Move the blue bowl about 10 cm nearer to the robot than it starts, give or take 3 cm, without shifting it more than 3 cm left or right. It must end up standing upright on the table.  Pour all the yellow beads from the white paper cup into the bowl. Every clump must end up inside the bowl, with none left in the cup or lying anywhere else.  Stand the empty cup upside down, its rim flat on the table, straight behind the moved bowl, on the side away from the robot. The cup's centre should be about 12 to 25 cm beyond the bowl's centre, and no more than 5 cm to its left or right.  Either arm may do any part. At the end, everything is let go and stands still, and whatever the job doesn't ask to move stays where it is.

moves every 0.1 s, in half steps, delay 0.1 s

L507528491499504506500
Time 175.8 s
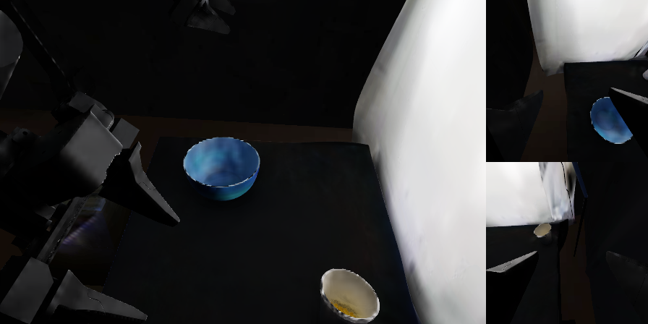C541 R483569296576564490486500401086 L495568424578563493491500400087

L515600467496514525500
L513682441489524546500
L491724431484528557500
L466704438486524553500
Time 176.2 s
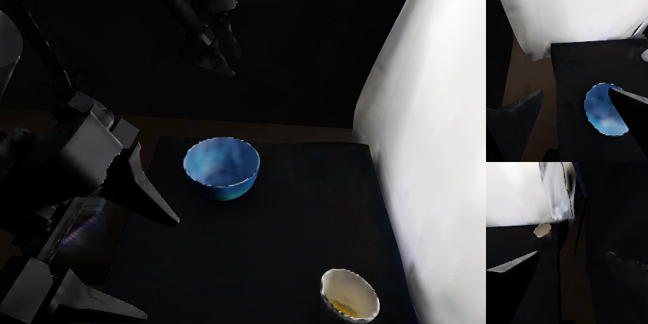C541 R483569296576564490486500401086 L496599414556580479480489403086

L464634461491516536500
L481556483496508515500
L497510496
hold
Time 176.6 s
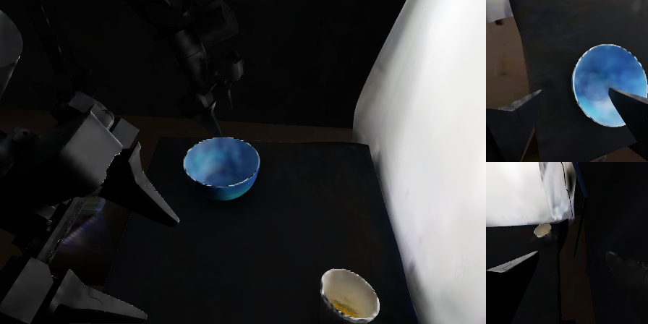C541 R483569296576564490486500401086 L491616409542587472475482405086

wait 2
R506504501
R525514504500498500500
R548530509500496500500
R569546514500492498500
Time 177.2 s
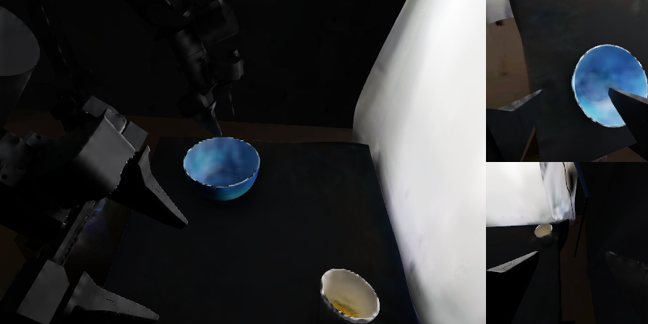C541 R488572297576564491488500401086 L492616409542587472475482405086

R584564522500490498500
R591578529500490498500
R592592534500490498500
R587602537500490500500
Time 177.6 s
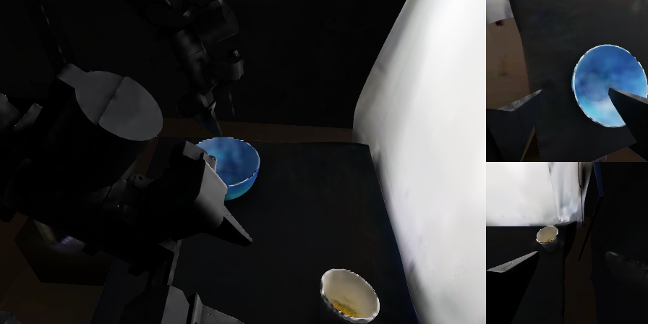C541 R506587302578563496495501400086 L492616409542587472475482405086

R577606541500488500500
R565608545500488498500
R553606542500488498500
R539596541500490498500
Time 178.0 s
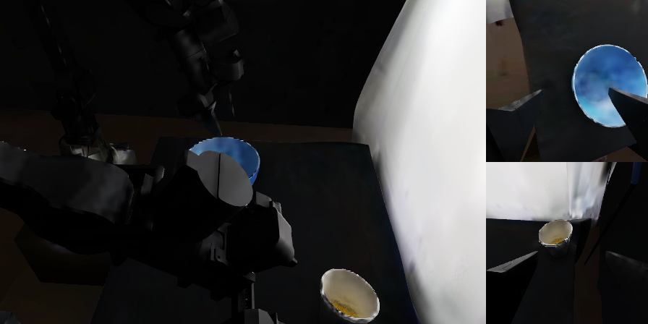C541 R519610311578563503503501400086 L492616409542587472475482405086

R527580532500492498500
R518560526
R510536515500496500500
R503514506
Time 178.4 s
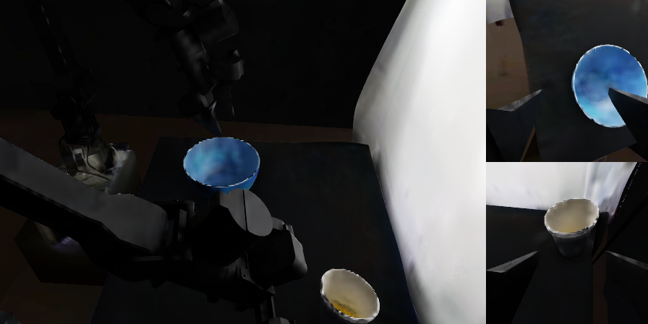C541 R522623317578562506507501400086 L492616409542587472475482405086

hold
hold
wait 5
R512500500500500486500 L504510497498498500495
R526498498500502476500 L505518495498498500495
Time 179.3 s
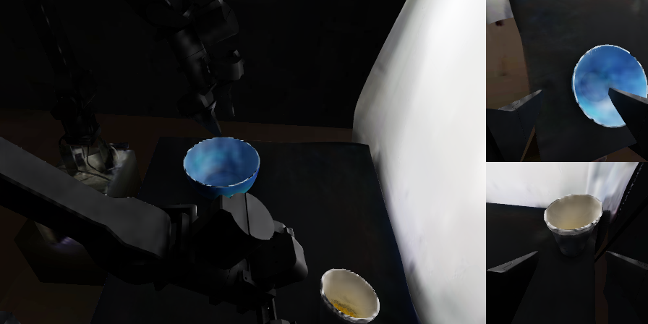C541 R524623317581558507508500400086 L492617409542586472475481405081

R520500499501500480500 L503518495500500500492
R518500499502500484500 L504516497500500500492
R520502499501500482500 L504518497500500500495
R522504499501500480500 L504520497500500500492
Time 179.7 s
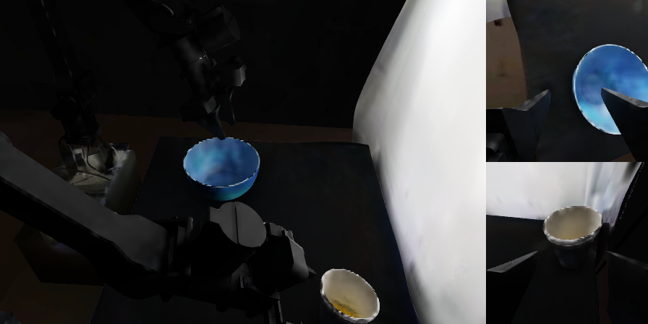C541 R528623317588548507508500400086 L493620408542586471475481405073

R512502498502500488500 L502512498500500500492
R512500500500502490500 L502512498500498502492
R514502500500500488500 L504510497500500502492
R516502502502500486500 L506512497500500500492
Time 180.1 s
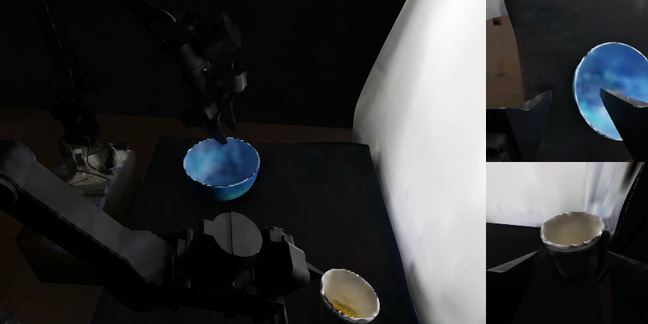C541 R531623317592539507507500400086 L493622407542586471475480405043

R516500500502500486500 L504512497500500500492
R512502500500500488500 L504510497500500500492
R510502500501500492500 L502508500500500500492
R510502498 L502506500500498500493
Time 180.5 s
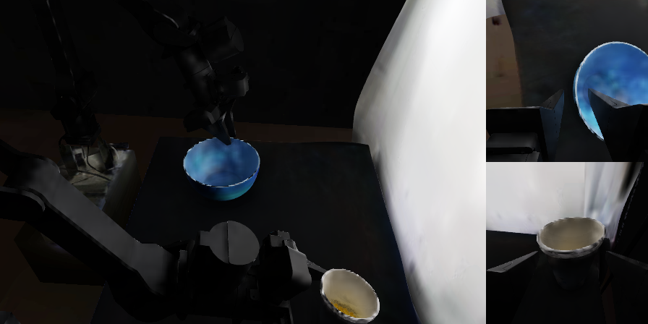C541 R533624317595531507507500400086 L494623407542586471475481405045

R510502498499500496500 L502508500500498502492
R510502500499500496500 L502506500
R510502500501500496500 L502504500500500500496
R510500500501500496500 L502506500502500500492
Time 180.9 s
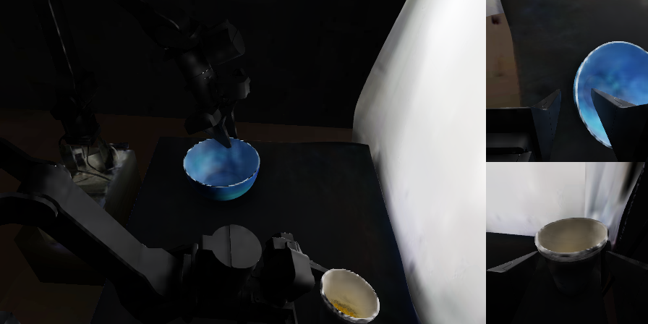C541 R535624317595529507507500400086 L495624407542586471475480405025

R510502500501502496500 L502506500
R510500500 L502506500
R510500498499500496500 L500506500500500500492
R510502498499500496500 L500506500500500500495
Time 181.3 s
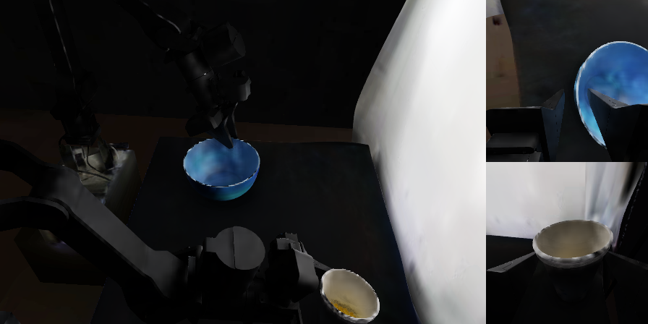C541 R537624317596527507507500400086 L495625407542586472475481405029

R508502501499500496500 L500506498
R508502499501500496500 L500506498
R506500501501500496495 L500504500500500502492
R502502500500500500495 L500502500500500502495
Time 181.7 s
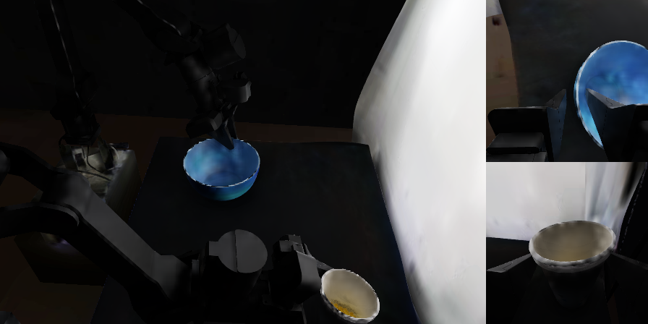C541 R539625317597524507507500400084 L495626406542586472475481405019

R500500498500500500492 L502500500500500500492
R500498500500500500492 L500502500500500500492
R500500500500500500492 L500502500500500500493
R500500498500500500492 L498502500500500500495
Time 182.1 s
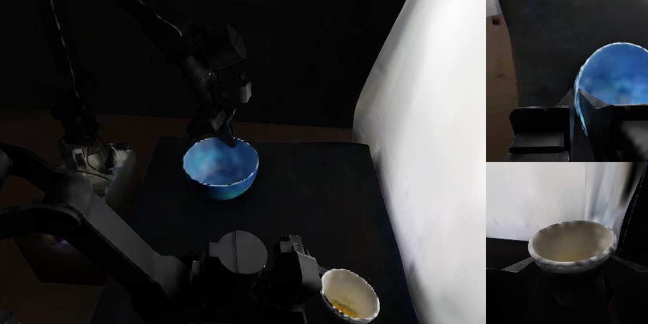C541 R539625317597524507507500400068 L495626406542586472475481405005

R500500498500500500492 L498502500500500502495
R500500500500500500492
R500500500500500500492
R500500500500500500495
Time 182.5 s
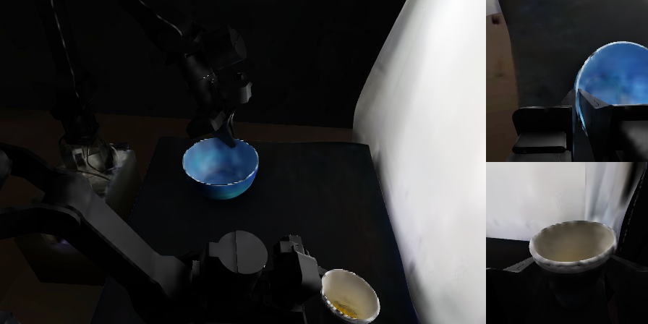C541 R539625317597524507507500400065 L495626406542586472475481405002

R500500498500500500495
R500500500500500500506
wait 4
R495490505 L494494501
R490482512 L486488502
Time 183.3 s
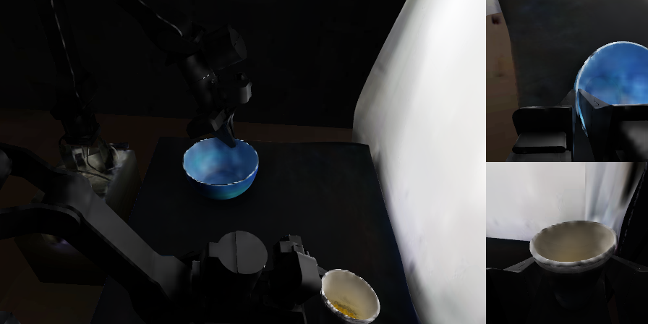C541 R538624317597524507507500400065 L495626406542586472475481405002

R486476514 L480488503
R486476514 L482488503
R491484509 L490492502
R490490512 L484494502
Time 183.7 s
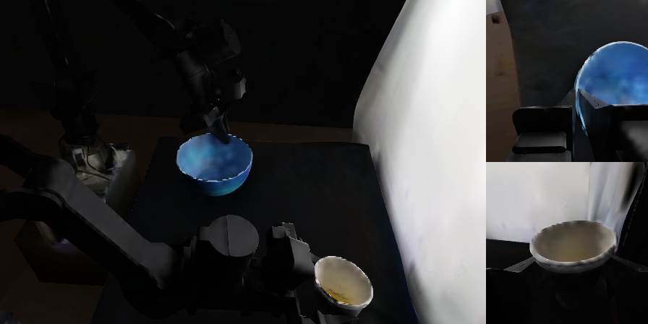C541 R536620320597524507508499400065 L492624407542587472475481405002

R486488514 L474496502
R483484519 L470496505
R481486519 L470494505
R488490512 L480498503
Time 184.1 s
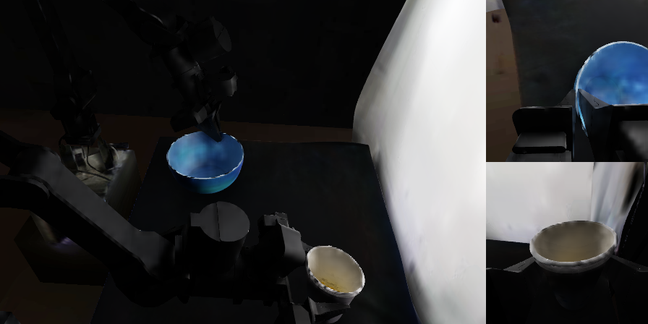C541 R533617323597524507508499400065 L487623407542586472475481405002

R488490512 L480500501
R484490515 L474500504
R481490521 L470500505
R481488521 L470500505
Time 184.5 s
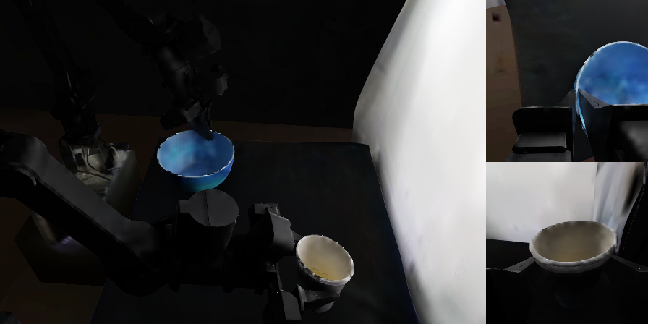C541 R530616326597524507508499400065 L482622408542586472475481405002

R488492512 L480500503
R488494512 L480502503
R484494517 L476506504
R481492521500498500500 L470508503
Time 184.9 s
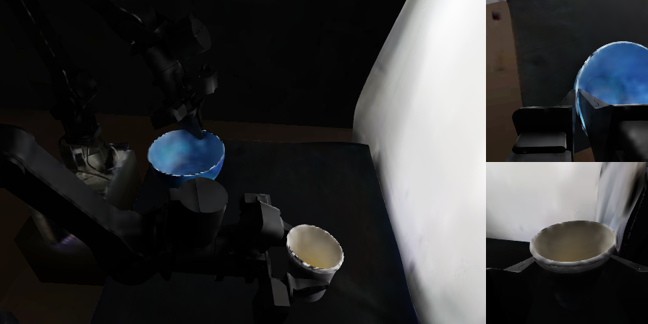C541 R527614330597524507508499400065 L478623408542586472475481405002

R479494519 L470508503
R486494512 L480504503
R486496514496494499500 L486508502
R484492517491488497500 L486510502
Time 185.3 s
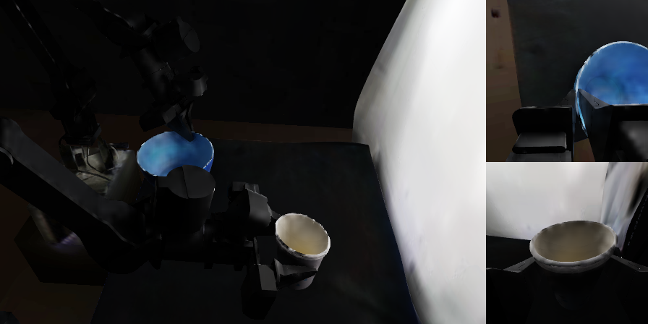C541 R523613333597524510511497401065 L473624409542586472475481405002

R479492521490484500500 L484512502
R479492523490484500500 L486512500
R488494514494490499500 L490508500
R488496516494490499500 L496502501500500498532
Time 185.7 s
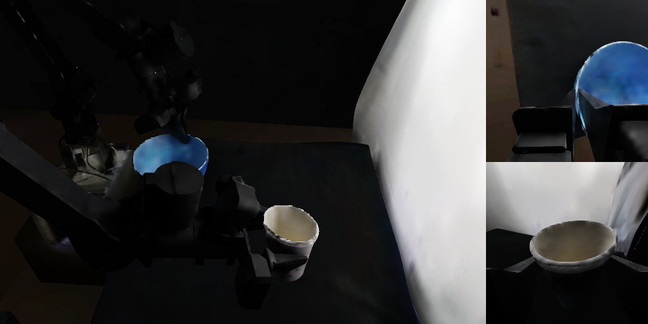C541 R520612337595525517520492402065 L470626409542586472475481405002

R483496519492488499500 L500498500500500498532
R479496521490486500500 L500500500500500500522
R477496524490486500500
R486496514494490499500
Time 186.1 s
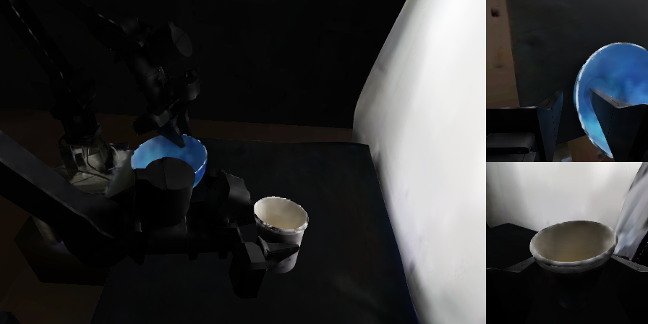C541 R516611341594525524528486405065 L471626409542586472475481405034

R488496514496492499500 L497488505502498498506
R486496516496492499500 L493478507503498495506
R483494519494490499500 L491472507503498495500
R482496517492488499500 L493472507503498495500
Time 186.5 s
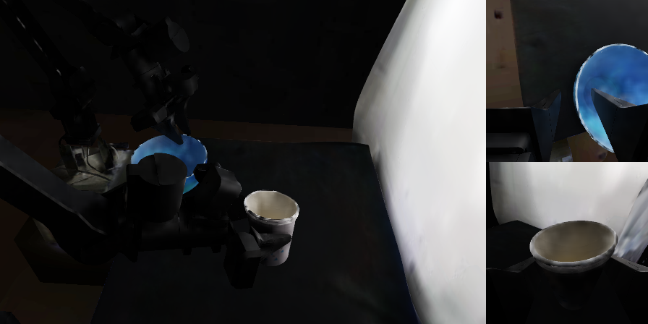C541 R513610344592526529534483407065 L470623410544586474475483404040

R483496519492488499500 L493472509505498495500
R490498512496494499500 L495482507
R490498512496494499500 L499482506504500497500
R486498514496492499500 L503476506503500495500
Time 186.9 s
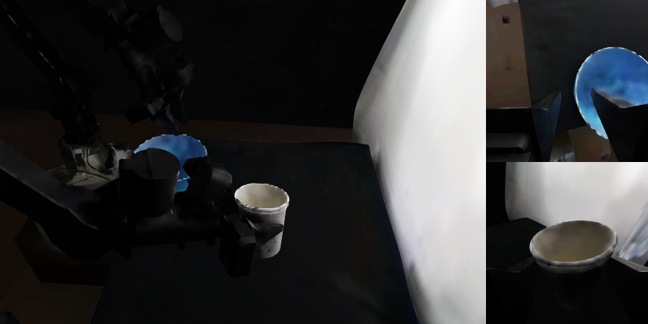C541 R510610346591526533539479410065 L469619411546585476476486404040

R485496519494490499500 L503470508503498495500
R483498521494490501500 L501470508503498495500
R483496519494490499500 L501470508505498495500
R488498512496494499500 L501482504
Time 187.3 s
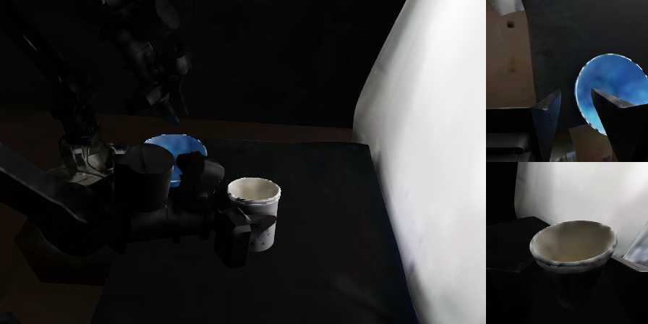C541 R507609350588528538545475414065 L469613413549584479476489403040

R490498512496494501500 L503482506
R488496514496492501500 L507478505504498497500
R484498517494492499500 L509472507503498495500
R483496519493490497500 L509472505503500495500
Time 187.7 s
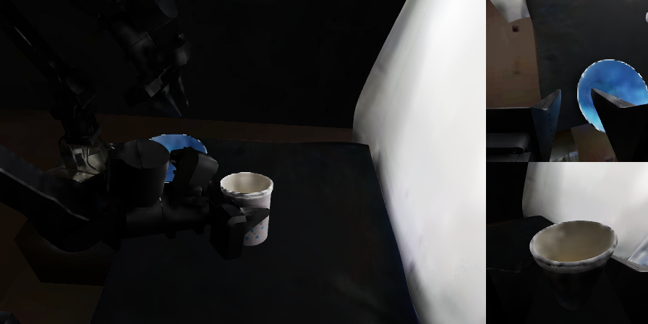C541 R504609353586529542549472418065 L470608413551584481477493403040

R483496519494492499500 L509472509505498495500
R489500510 L505482503
R490498512498494498500 L507484503
R486498514496492499500 L511480504502500498500
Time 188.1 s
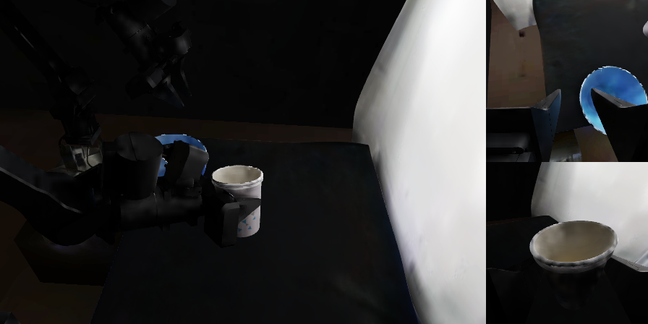C541 R502609356584530545553470421065 L472604415553583484478495403040

R482498517494492499500 L515474506504500497500
R483496519494492499500 L515474504504498497500
R485498519494492501500 L513474504503498495500
R490498512496494501500 L509482503
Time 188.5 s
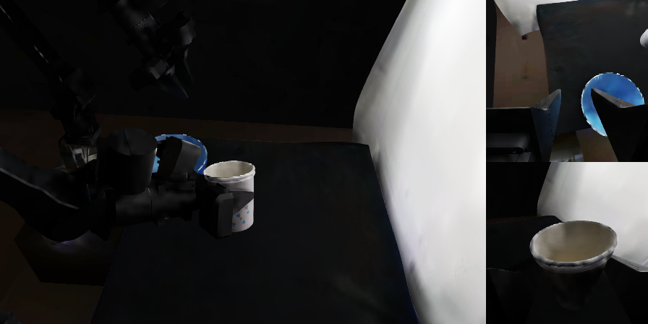C541 R498608359582531548557466425065 L475599415555582485478497403040

R490496512498494498500 L502494502
R486498514496494499500
R484498517496492499500
R486498514496492501500
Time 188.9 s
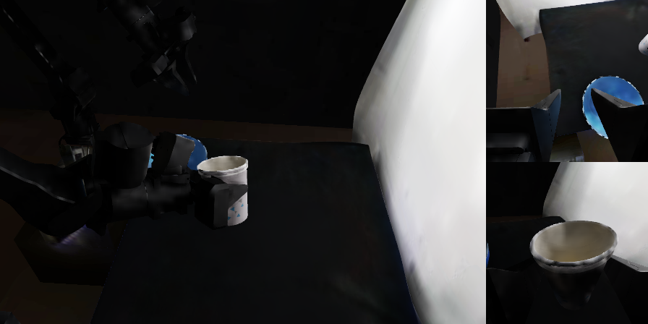C541 R495608362579532552561464429065 L475598415556582486478498402040

R488500512496494501500
R490498512
R493498509498496498500
R493498507
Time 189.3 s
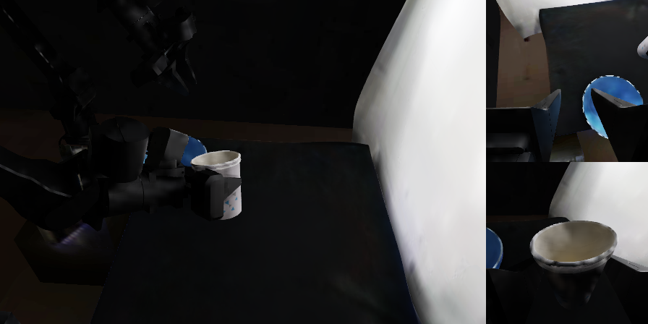C541 R493608365577533554563463432065 L475598415556582486478498402040

R493500507498496500500
R491500507498496500500
R493498507
R493498507498498498500
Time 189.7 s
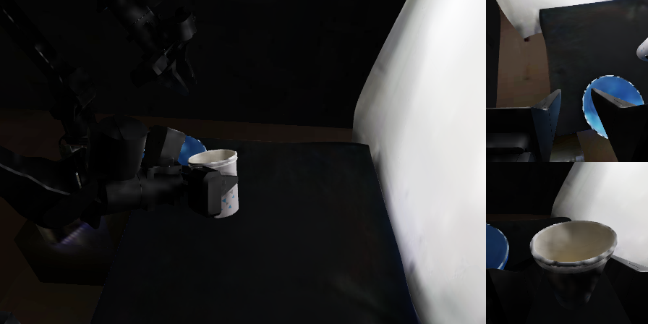C541 R492608366576534555565462434065 L475598415556582486478498402040

R495500507496496499500
R495498507
R495498507
R495498507498498500500
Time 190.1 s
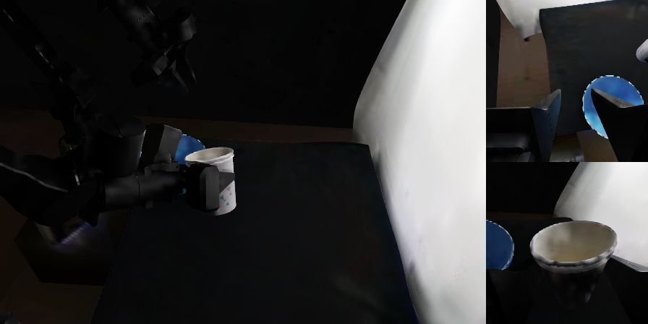C541 R490608367575535556566460437065 L475598415556582486478498402040

R495498507498496500500
R495498507
R495496507500498498500
R493496507498496500500
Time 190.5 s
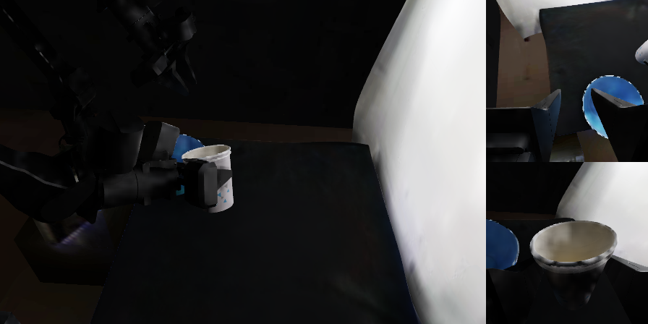C541 R489608369574535557567460438065 L475598415556582486478498402040

R497498505
hold
hold
hold
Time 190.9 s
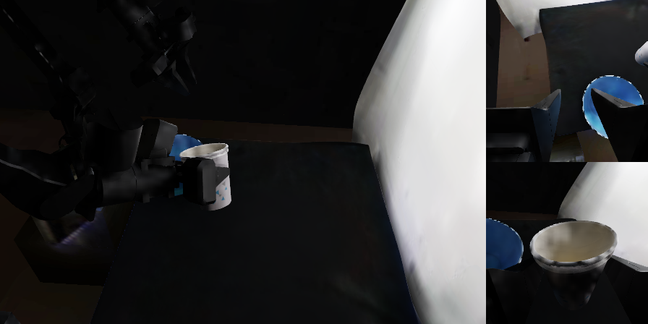C541 R489608369573536558568459439065 L475598415556582486478498402040

R495498509491494491500 L502492502500500500540
R487496520481486483500 L503486504500500500540
R488500516484488486500 L504488501500502500527
R490500516484488486500 L502488502498502500505
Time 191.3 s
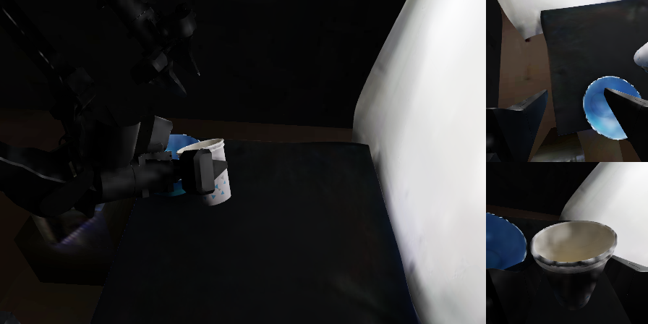C541 R487607372571536560569448449065 L475596416556582486478498402082

R489500520479486483500 L505484503
R486498524474482478500 L505480503
R485500522474482478500 L504480501
R487498518475482480500 L504480501
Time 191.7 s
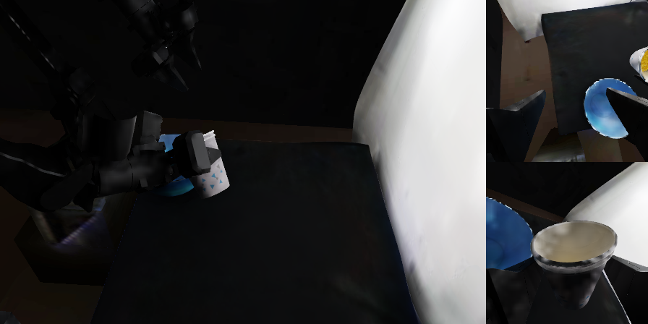C541 R484607377569536563565432467065 L476592417556582485478498403080

R489498520475482480500 L506480501498502500500
R489498520475480480500 L506482501
R489498518474480478500 L506480501
R488500516474482478500 L504480501498502500500
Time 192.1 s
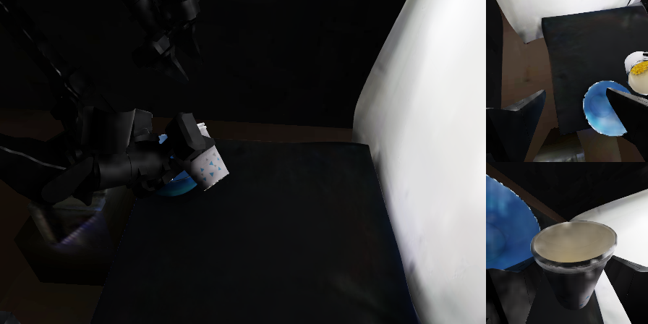C541 R482607380566537565559420486065 L477589417555582484477497403080

R490500514474482478500 L506480501
R492498513475482480500 L506482501498502500500
R492500513475482480500 L506482499
R492498513474482476500 L506480499498502500500
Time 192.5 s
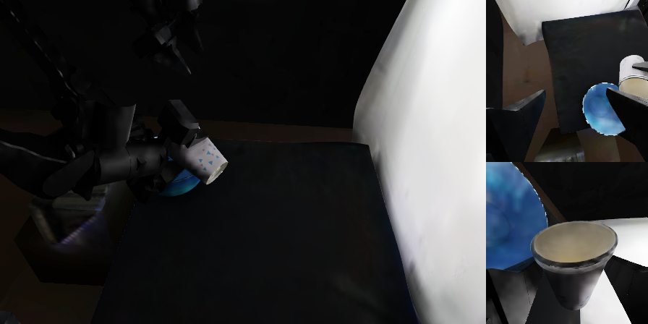C541 R480607382563540567547412508065 L478585417555582483476496403080

R490500514474484474500 L508480501
R492500515476486473500 L508480499496502501500
R494500515476486475500 L508482497
R494502513476484475500 L507482495496502501500
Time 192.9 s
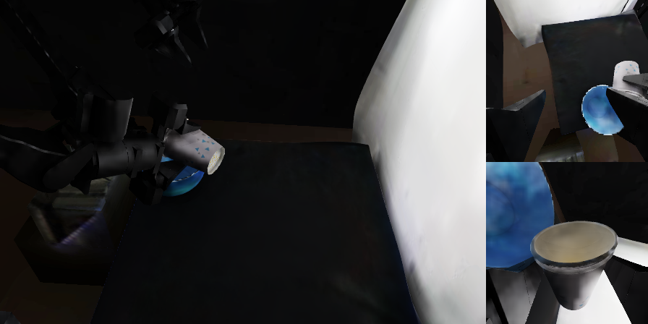C541 R478607385562540567529409528065 L480581417555581480475494403080

R496502511476484473500 L507482495
R496502511476486473500 L507482495498504498500
R494504513476486473500 L509482493498504498500
R494504513478486475500 L509484491496504501500
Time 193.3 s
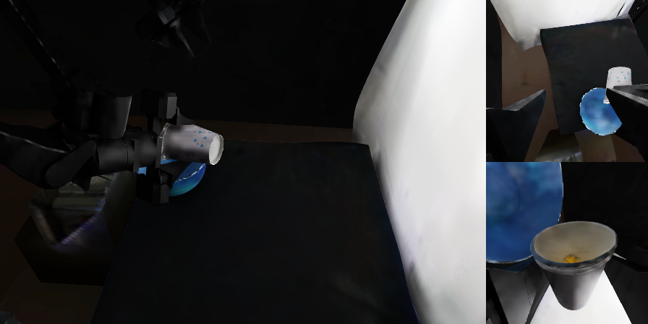C541 R477608388562541567508411546065 L481578416555581478472493404080

R494504511478488477500 L509486491
R494504511479488479500 L508486487496502501500
R494504511481488479500 L508488485496502501500
R494502511481488479500 L507490483496504501500
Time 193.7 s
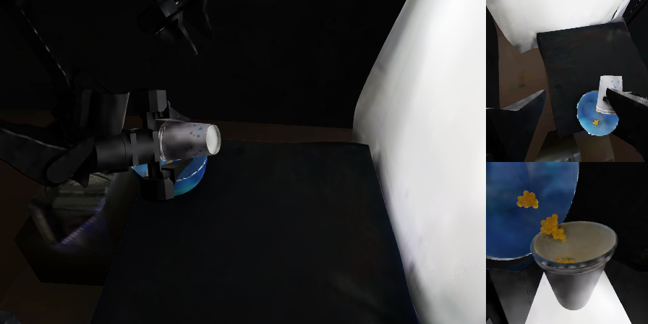C541 R476609390562541567490419558065 L483575414554581475471490405080

R494502511481488479500 L507492483
R494498511481488479500 L505492483496502499500
R494498511479488481500 L505494481
R493496509479488479500 L505496481496502501500
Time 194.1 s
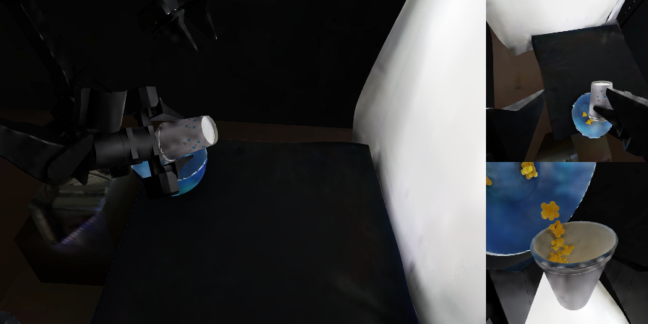C541 R475609392561541568473430566065 L484574410554580473469488406080

R493494509481488479500 L505496479498504500500
R494490511482488474500 L505498481
R492490511484488472500 L503500477496504501500
R497482507484490472500 L503500481
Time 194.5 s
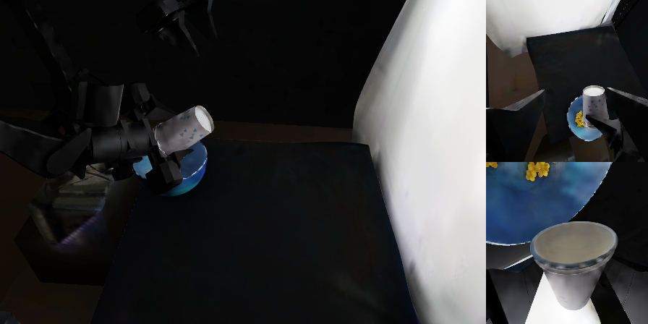C541 R473607394562539568457445571065 L485574406552580470467487407080

R500476502484492474500 L502500486
R502476502489494479500 L500500486
R508476499493496479500 L500500486498502500500
R516476500494496475500 L502502488
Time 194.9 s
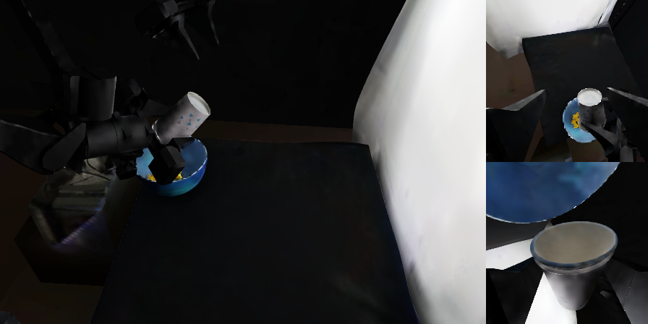C541 R474603395564535568445459573065 L485574403552580469466486407080

R516478500496496476500 L502502488
R518482499496498476500 L500502486498500500500
R522486499496498476500 L500500488496500499500
R524488500498498476500 L500502488
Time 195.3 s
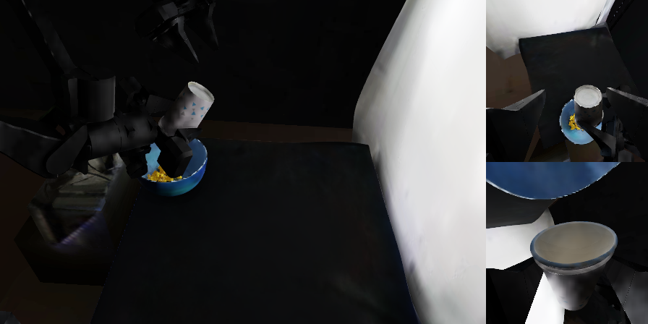C541 R479598395569524569437473573065 L485574401552579467466484407080

R514492500498500484500 L499502492
R512496500498500488500 L499500492
R514496500500500486500 L499500492500502500500
R520492499500500484500 L501502494
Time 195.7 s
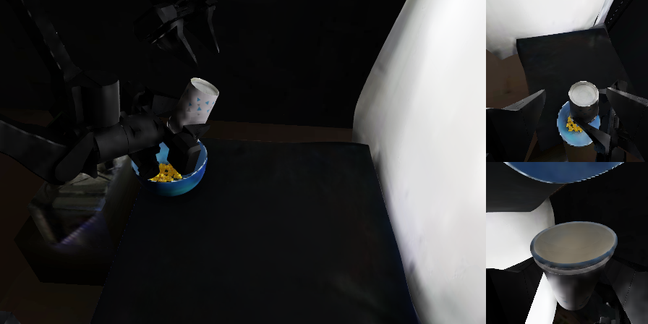C541 R481597394570518569435479573065 L485575399552579467465484408080

R516492500500500486500 L501500494
R516494500498500488500 L501500492
R512496500498500490500 L501500494
R512496500501500494500 L501500496498500500500
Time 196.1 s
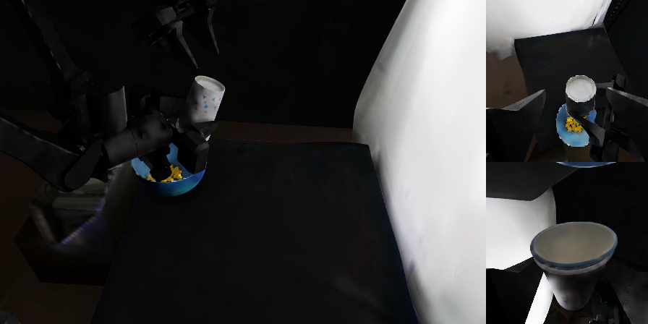C541 R485596394572512569433485573065 L485575398552579466465484408080

R510498500503500495500 L499500496
R510498500503500495500 L499500496
R510498500503502495500 L499500496
R510498500 L499500496
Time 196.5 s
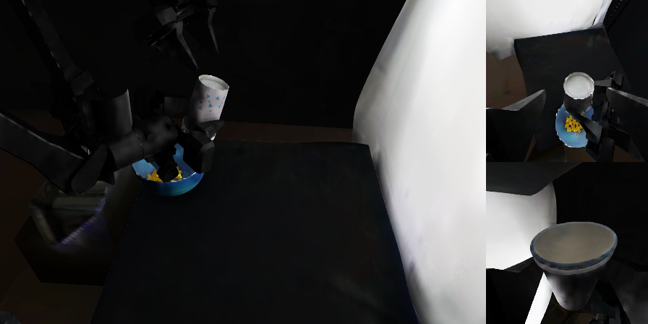C541 R487596394572509569433486572065 L485575397552579466465483408080

R508498501503500495500 L499500496
R510498498 L500502498
R510500498503502495500 L501502496
R508498501
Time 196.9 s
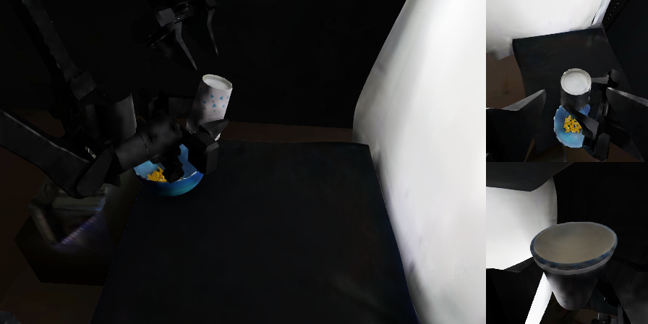C541 R488596394572506569433486572065 L485575397552579466465483408080

R508498501501500496500 L499500496498502500500
R510498500503500495500
R510500498 L501500496
R508498501
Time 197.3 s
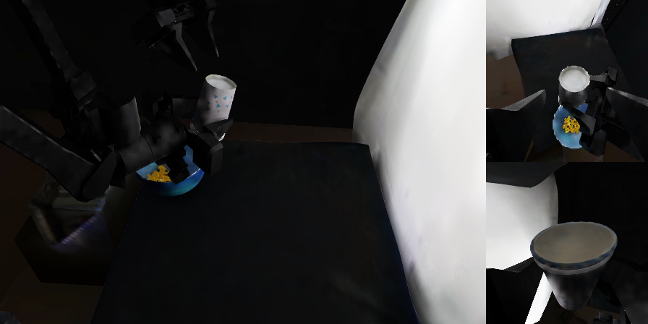C541 R490595394573502568433487573065 L485575396551578465465482408080

R504498501
hold
hold
hold
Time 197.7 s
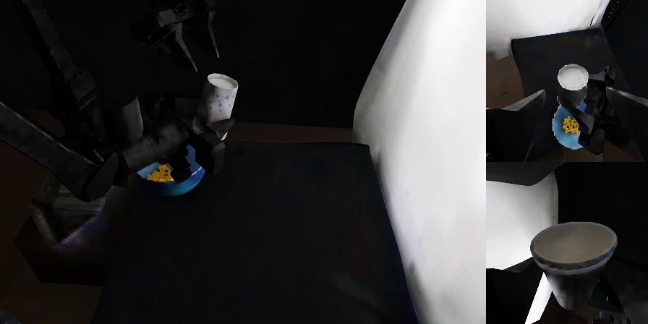C541 R491595395573502568432487573065 L485575396551578465464482408080

L506510497
L511520492
L513528490
L513528492
L513526492
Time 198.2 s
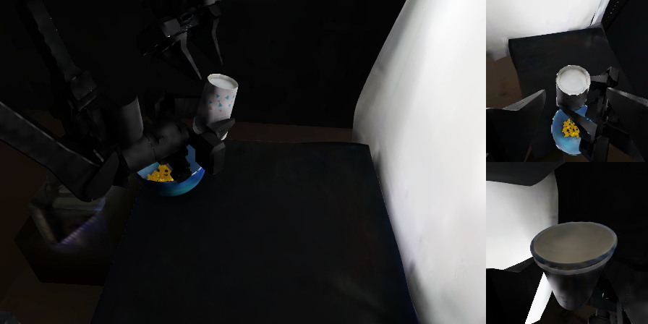C541 R491595395573502568432486573065 L487579394551578465464482408080

L513526490498500502495
L515524490498500502495
L515526490500500500493
L515524490
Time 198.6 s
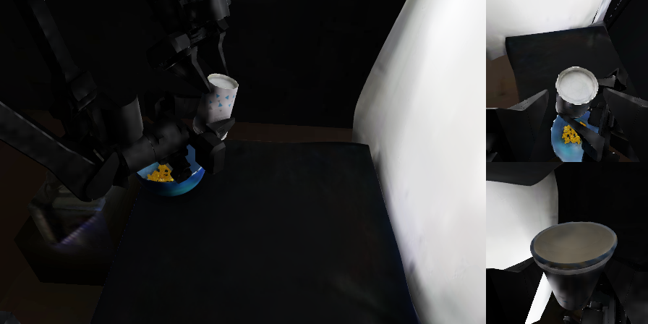C541 R491595395573502568432486573065 L490584393551578465464482408073

L515524490
L507516493500500502492
L502506498500500502492
L498502500500500500492
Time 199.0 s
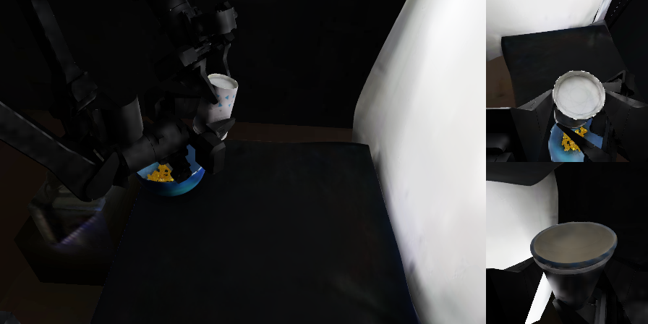C541 R491595395573502568432486572065 L492588391551579465464482408058

L498500500500500500495
L500502500500500500492
L500500498498500500492
L498500500500500500495
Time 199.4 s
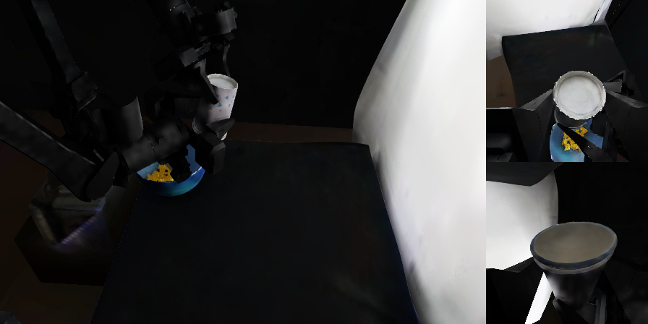C541 R491595395573502568432486572065 L492588392551578465465482408056

L498500500500500500492
L500500500500500500495
L500500500500500500495
R500498500502500498522 L500500500500500500495
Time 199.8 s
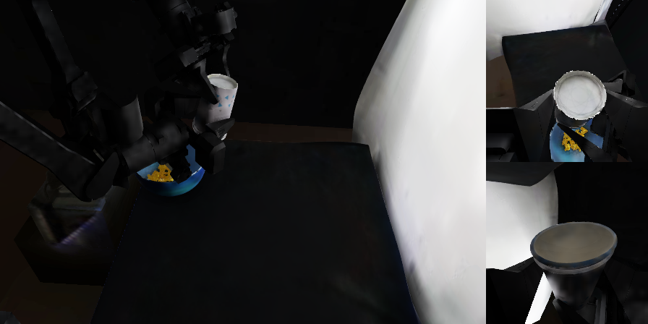C541 R491595395573502568432486572065 L492588392551578465465482408056

R500502500502500498522 L500500498498500500506
R502502498500500500513
hold
hold
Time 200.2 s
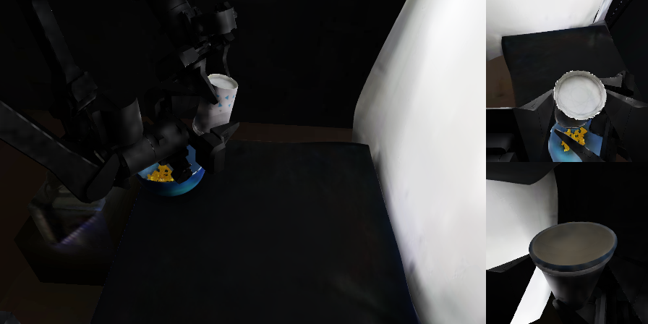C541 R491596394573502568432486572086 L492588391551578465465482408056

hold
hold
R493500493500502500500 L510500502
R487498484498504502500 L523502507502500498500
R485500478 L529502508503500495500
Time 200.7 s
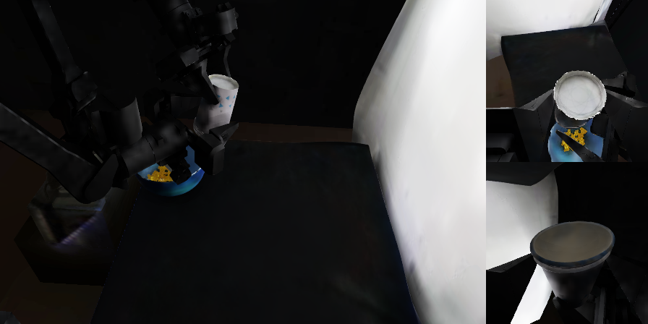C541 R490595393573502568433486573086 L494588392551578465465482408056

R486500476498504502500 L529500508501500494500
R486504476 L529500508
R485500478498504502500 L529500508501500496500
R486500478496504503500 L529502508501500496500
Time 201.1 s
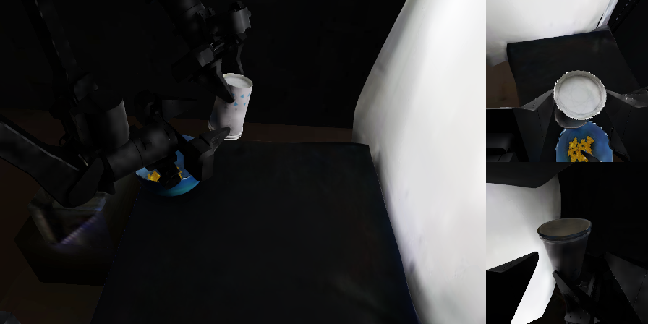C541 R487595389575504566435486574086 L500588394554577466465483408056

R485500480 L525500506501500496500
R486502478498504502500 L525508502501500494500
R486502478 L522516497503500493500
R486500478498504502500 L521522495503500493500
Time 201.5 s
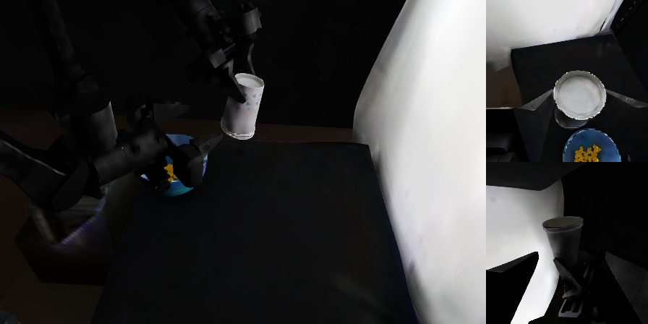C541 R484594385576505564437486576086 L505590394557575466464485408056

R484502476 L521520495501500494500
R484502476498502502500 L522522497501500494500
R486504474499504504500 L522522497503500493500
R486502476 L522522497503500491500
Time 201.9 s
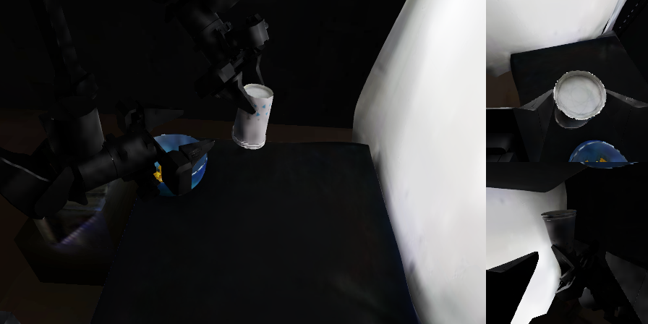C541 R481594380577507563438486577086 L509594393560573467463488408056

R489502481498502502500 L518516497501500494500
R491502481 L509520495501500496500
R489502479498502502500 L505524493501500496500
R486504476496504503500 L502528490501500494500
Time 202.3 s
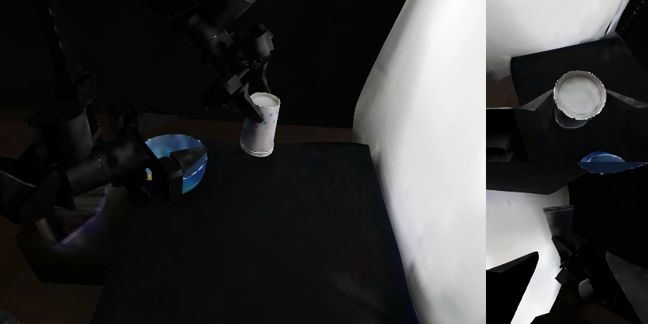C541 R479594376578508561440486579086 L511598392562571467462491408056

R486502478 L505528493
R486502478498502502500 L505528491501500496500
R488500476 L503528491501500494500
R486502476498504502500 L503530491503500493500
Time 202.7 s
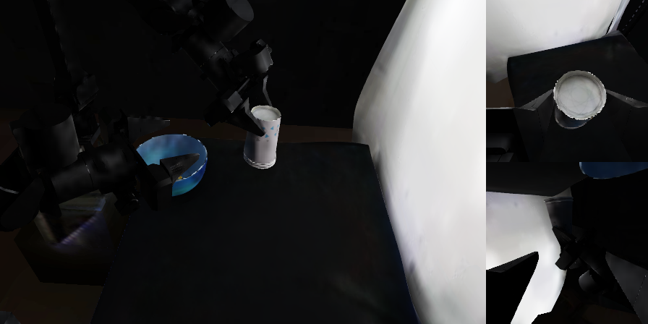C541 R476594371579510560441486580086 L512604390565569468462493408056

R489504479 L505526491
R489502481 L501524494501500496500
R491502481498502502500 L499522496
R491502483 L500522498
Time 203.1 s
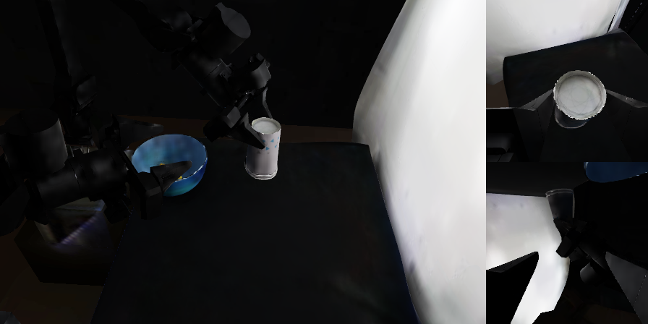C541 R474594367580511559443486581086 L512609389567567469462495408056

R492502485 L502516498502500498500
R494502487498502500500 L499516496
R492502489 L499516496501500496500
R494502489 L500514498
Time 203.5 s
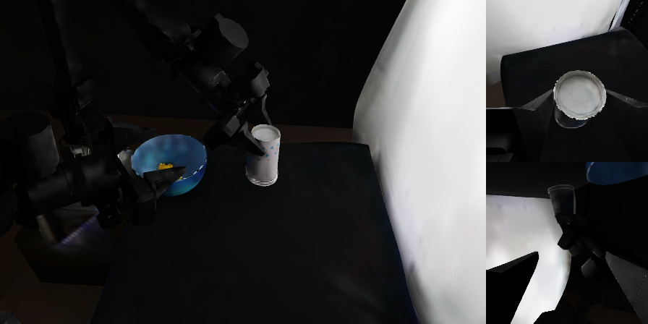C541 R472594365580512558443486581086 L512612388568566469462496408056

R494502489 L500514498
R495500491 L500510498
R497502492498502502500 L500510498
R497504492 L500510498500500498500
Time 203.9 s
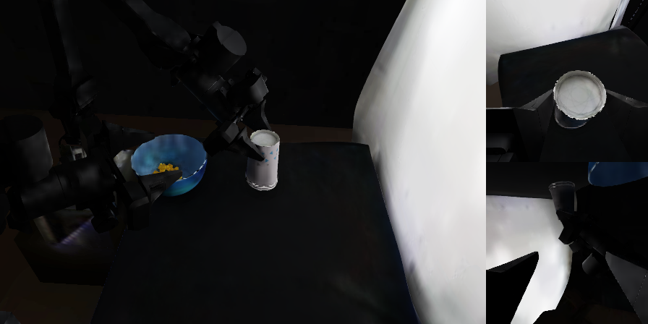C541 R471594363581513558444486582086 L512614388569566469462497408056

R497502492 L500510500
R495502493 L500510498
R497502492 L500510498502500498500
R497502492 L500510500
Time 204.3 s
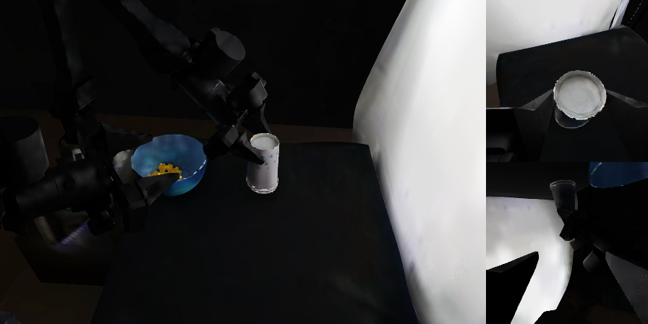C541 R471594362581513557445486582086 L512616388570565469462497408056

R495502493 L500508500
R495500491 L500510498
R497500492498502500500 L500510498
R497500492 L500510500502500498500
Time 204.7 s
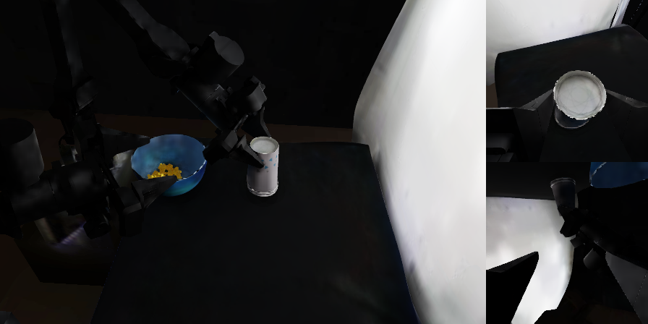C541 R470594360581513557445486582086 L512618388570564469462498408056

R497502496 L498506500
hold
hold
hold
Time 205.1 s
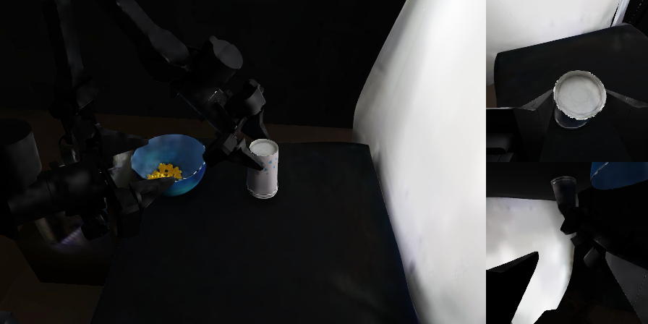C541 R470594360581513556445487582086 L512619388571564470462498408056

hold
L500504498
L502508500
L502510500
L502508500498498500500
L500510500
L500508500
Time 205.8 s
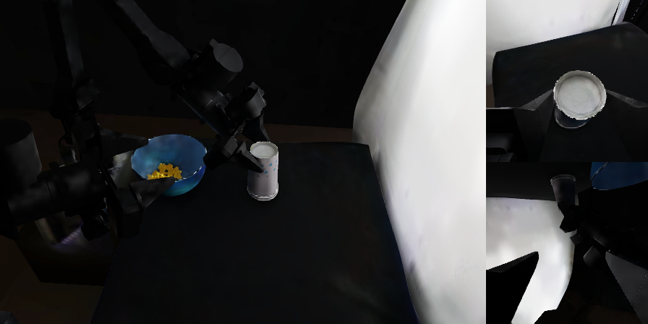C541 R470594360581514556445487582086 L512621387571564470462498408056

L500506500
L500504500
L500502500500500500524
L500502500500500500524
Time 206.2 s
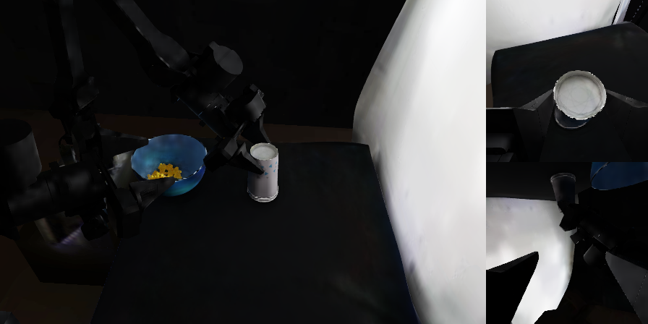C541 R470594360581514556445487582086 L512621387571564470462498408065

L500502500500500500515
hold
hold
hold
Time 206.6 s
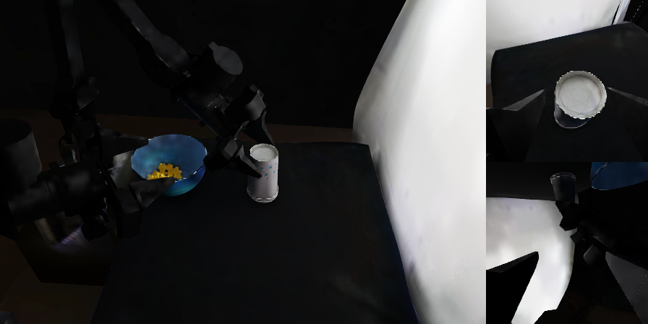C541 R470594360581514556445487582086 L512622387571564470462498408080

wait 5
L499486504
L494452513
L485412522
L472392531
L466400531
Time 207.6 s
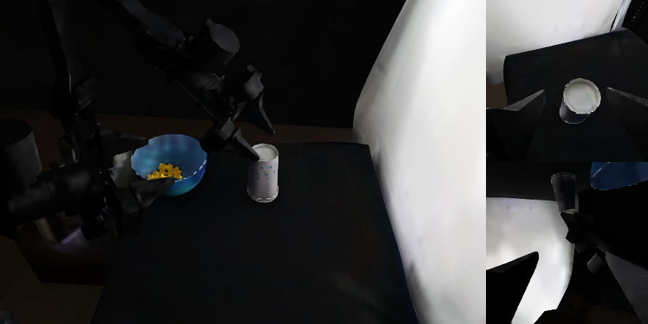C541 R470594360581514556445487582086 L509607391571564470463498407080

L473432522
L487470510
L496492501
hold
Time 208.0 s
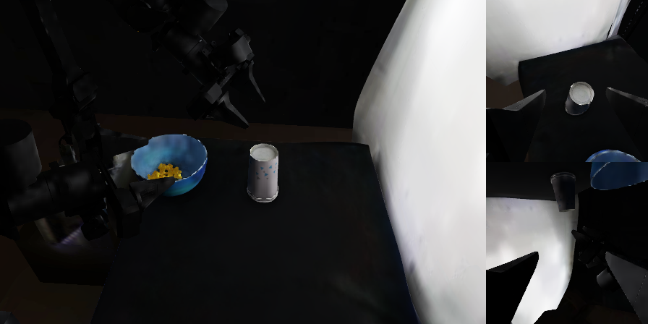C541 R470594360581514556445487582086 L506599394571564470463498407080

hold
hold
hold
hold
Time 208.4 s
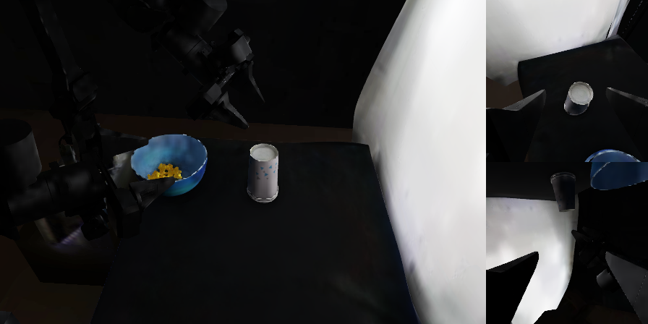C541 R470594360581514556445487582086 L506599394571564470462498407080

hold
hold
hold
hold
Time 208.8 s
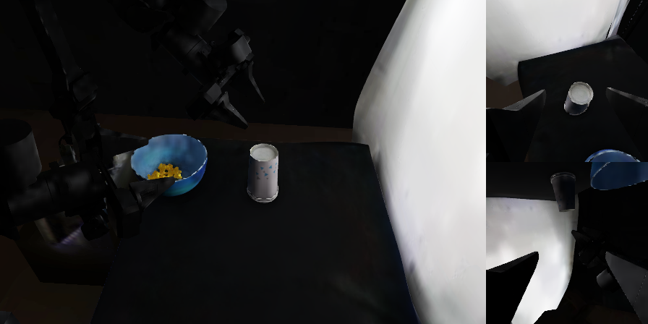C541 R470594360581514556445487582086 L506599394571564470462498407080

hold
hold
hold
hold
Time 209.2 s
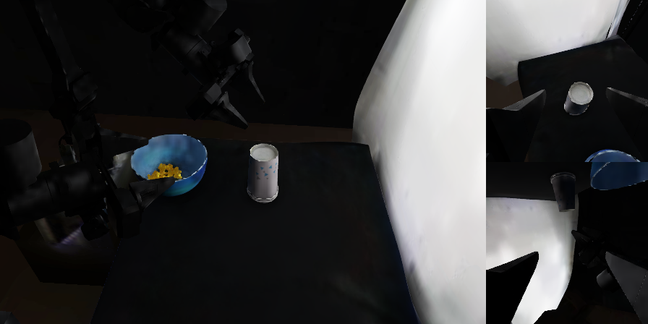C541 R470594360581514556445487582086 L506599394571564470462498407080

done
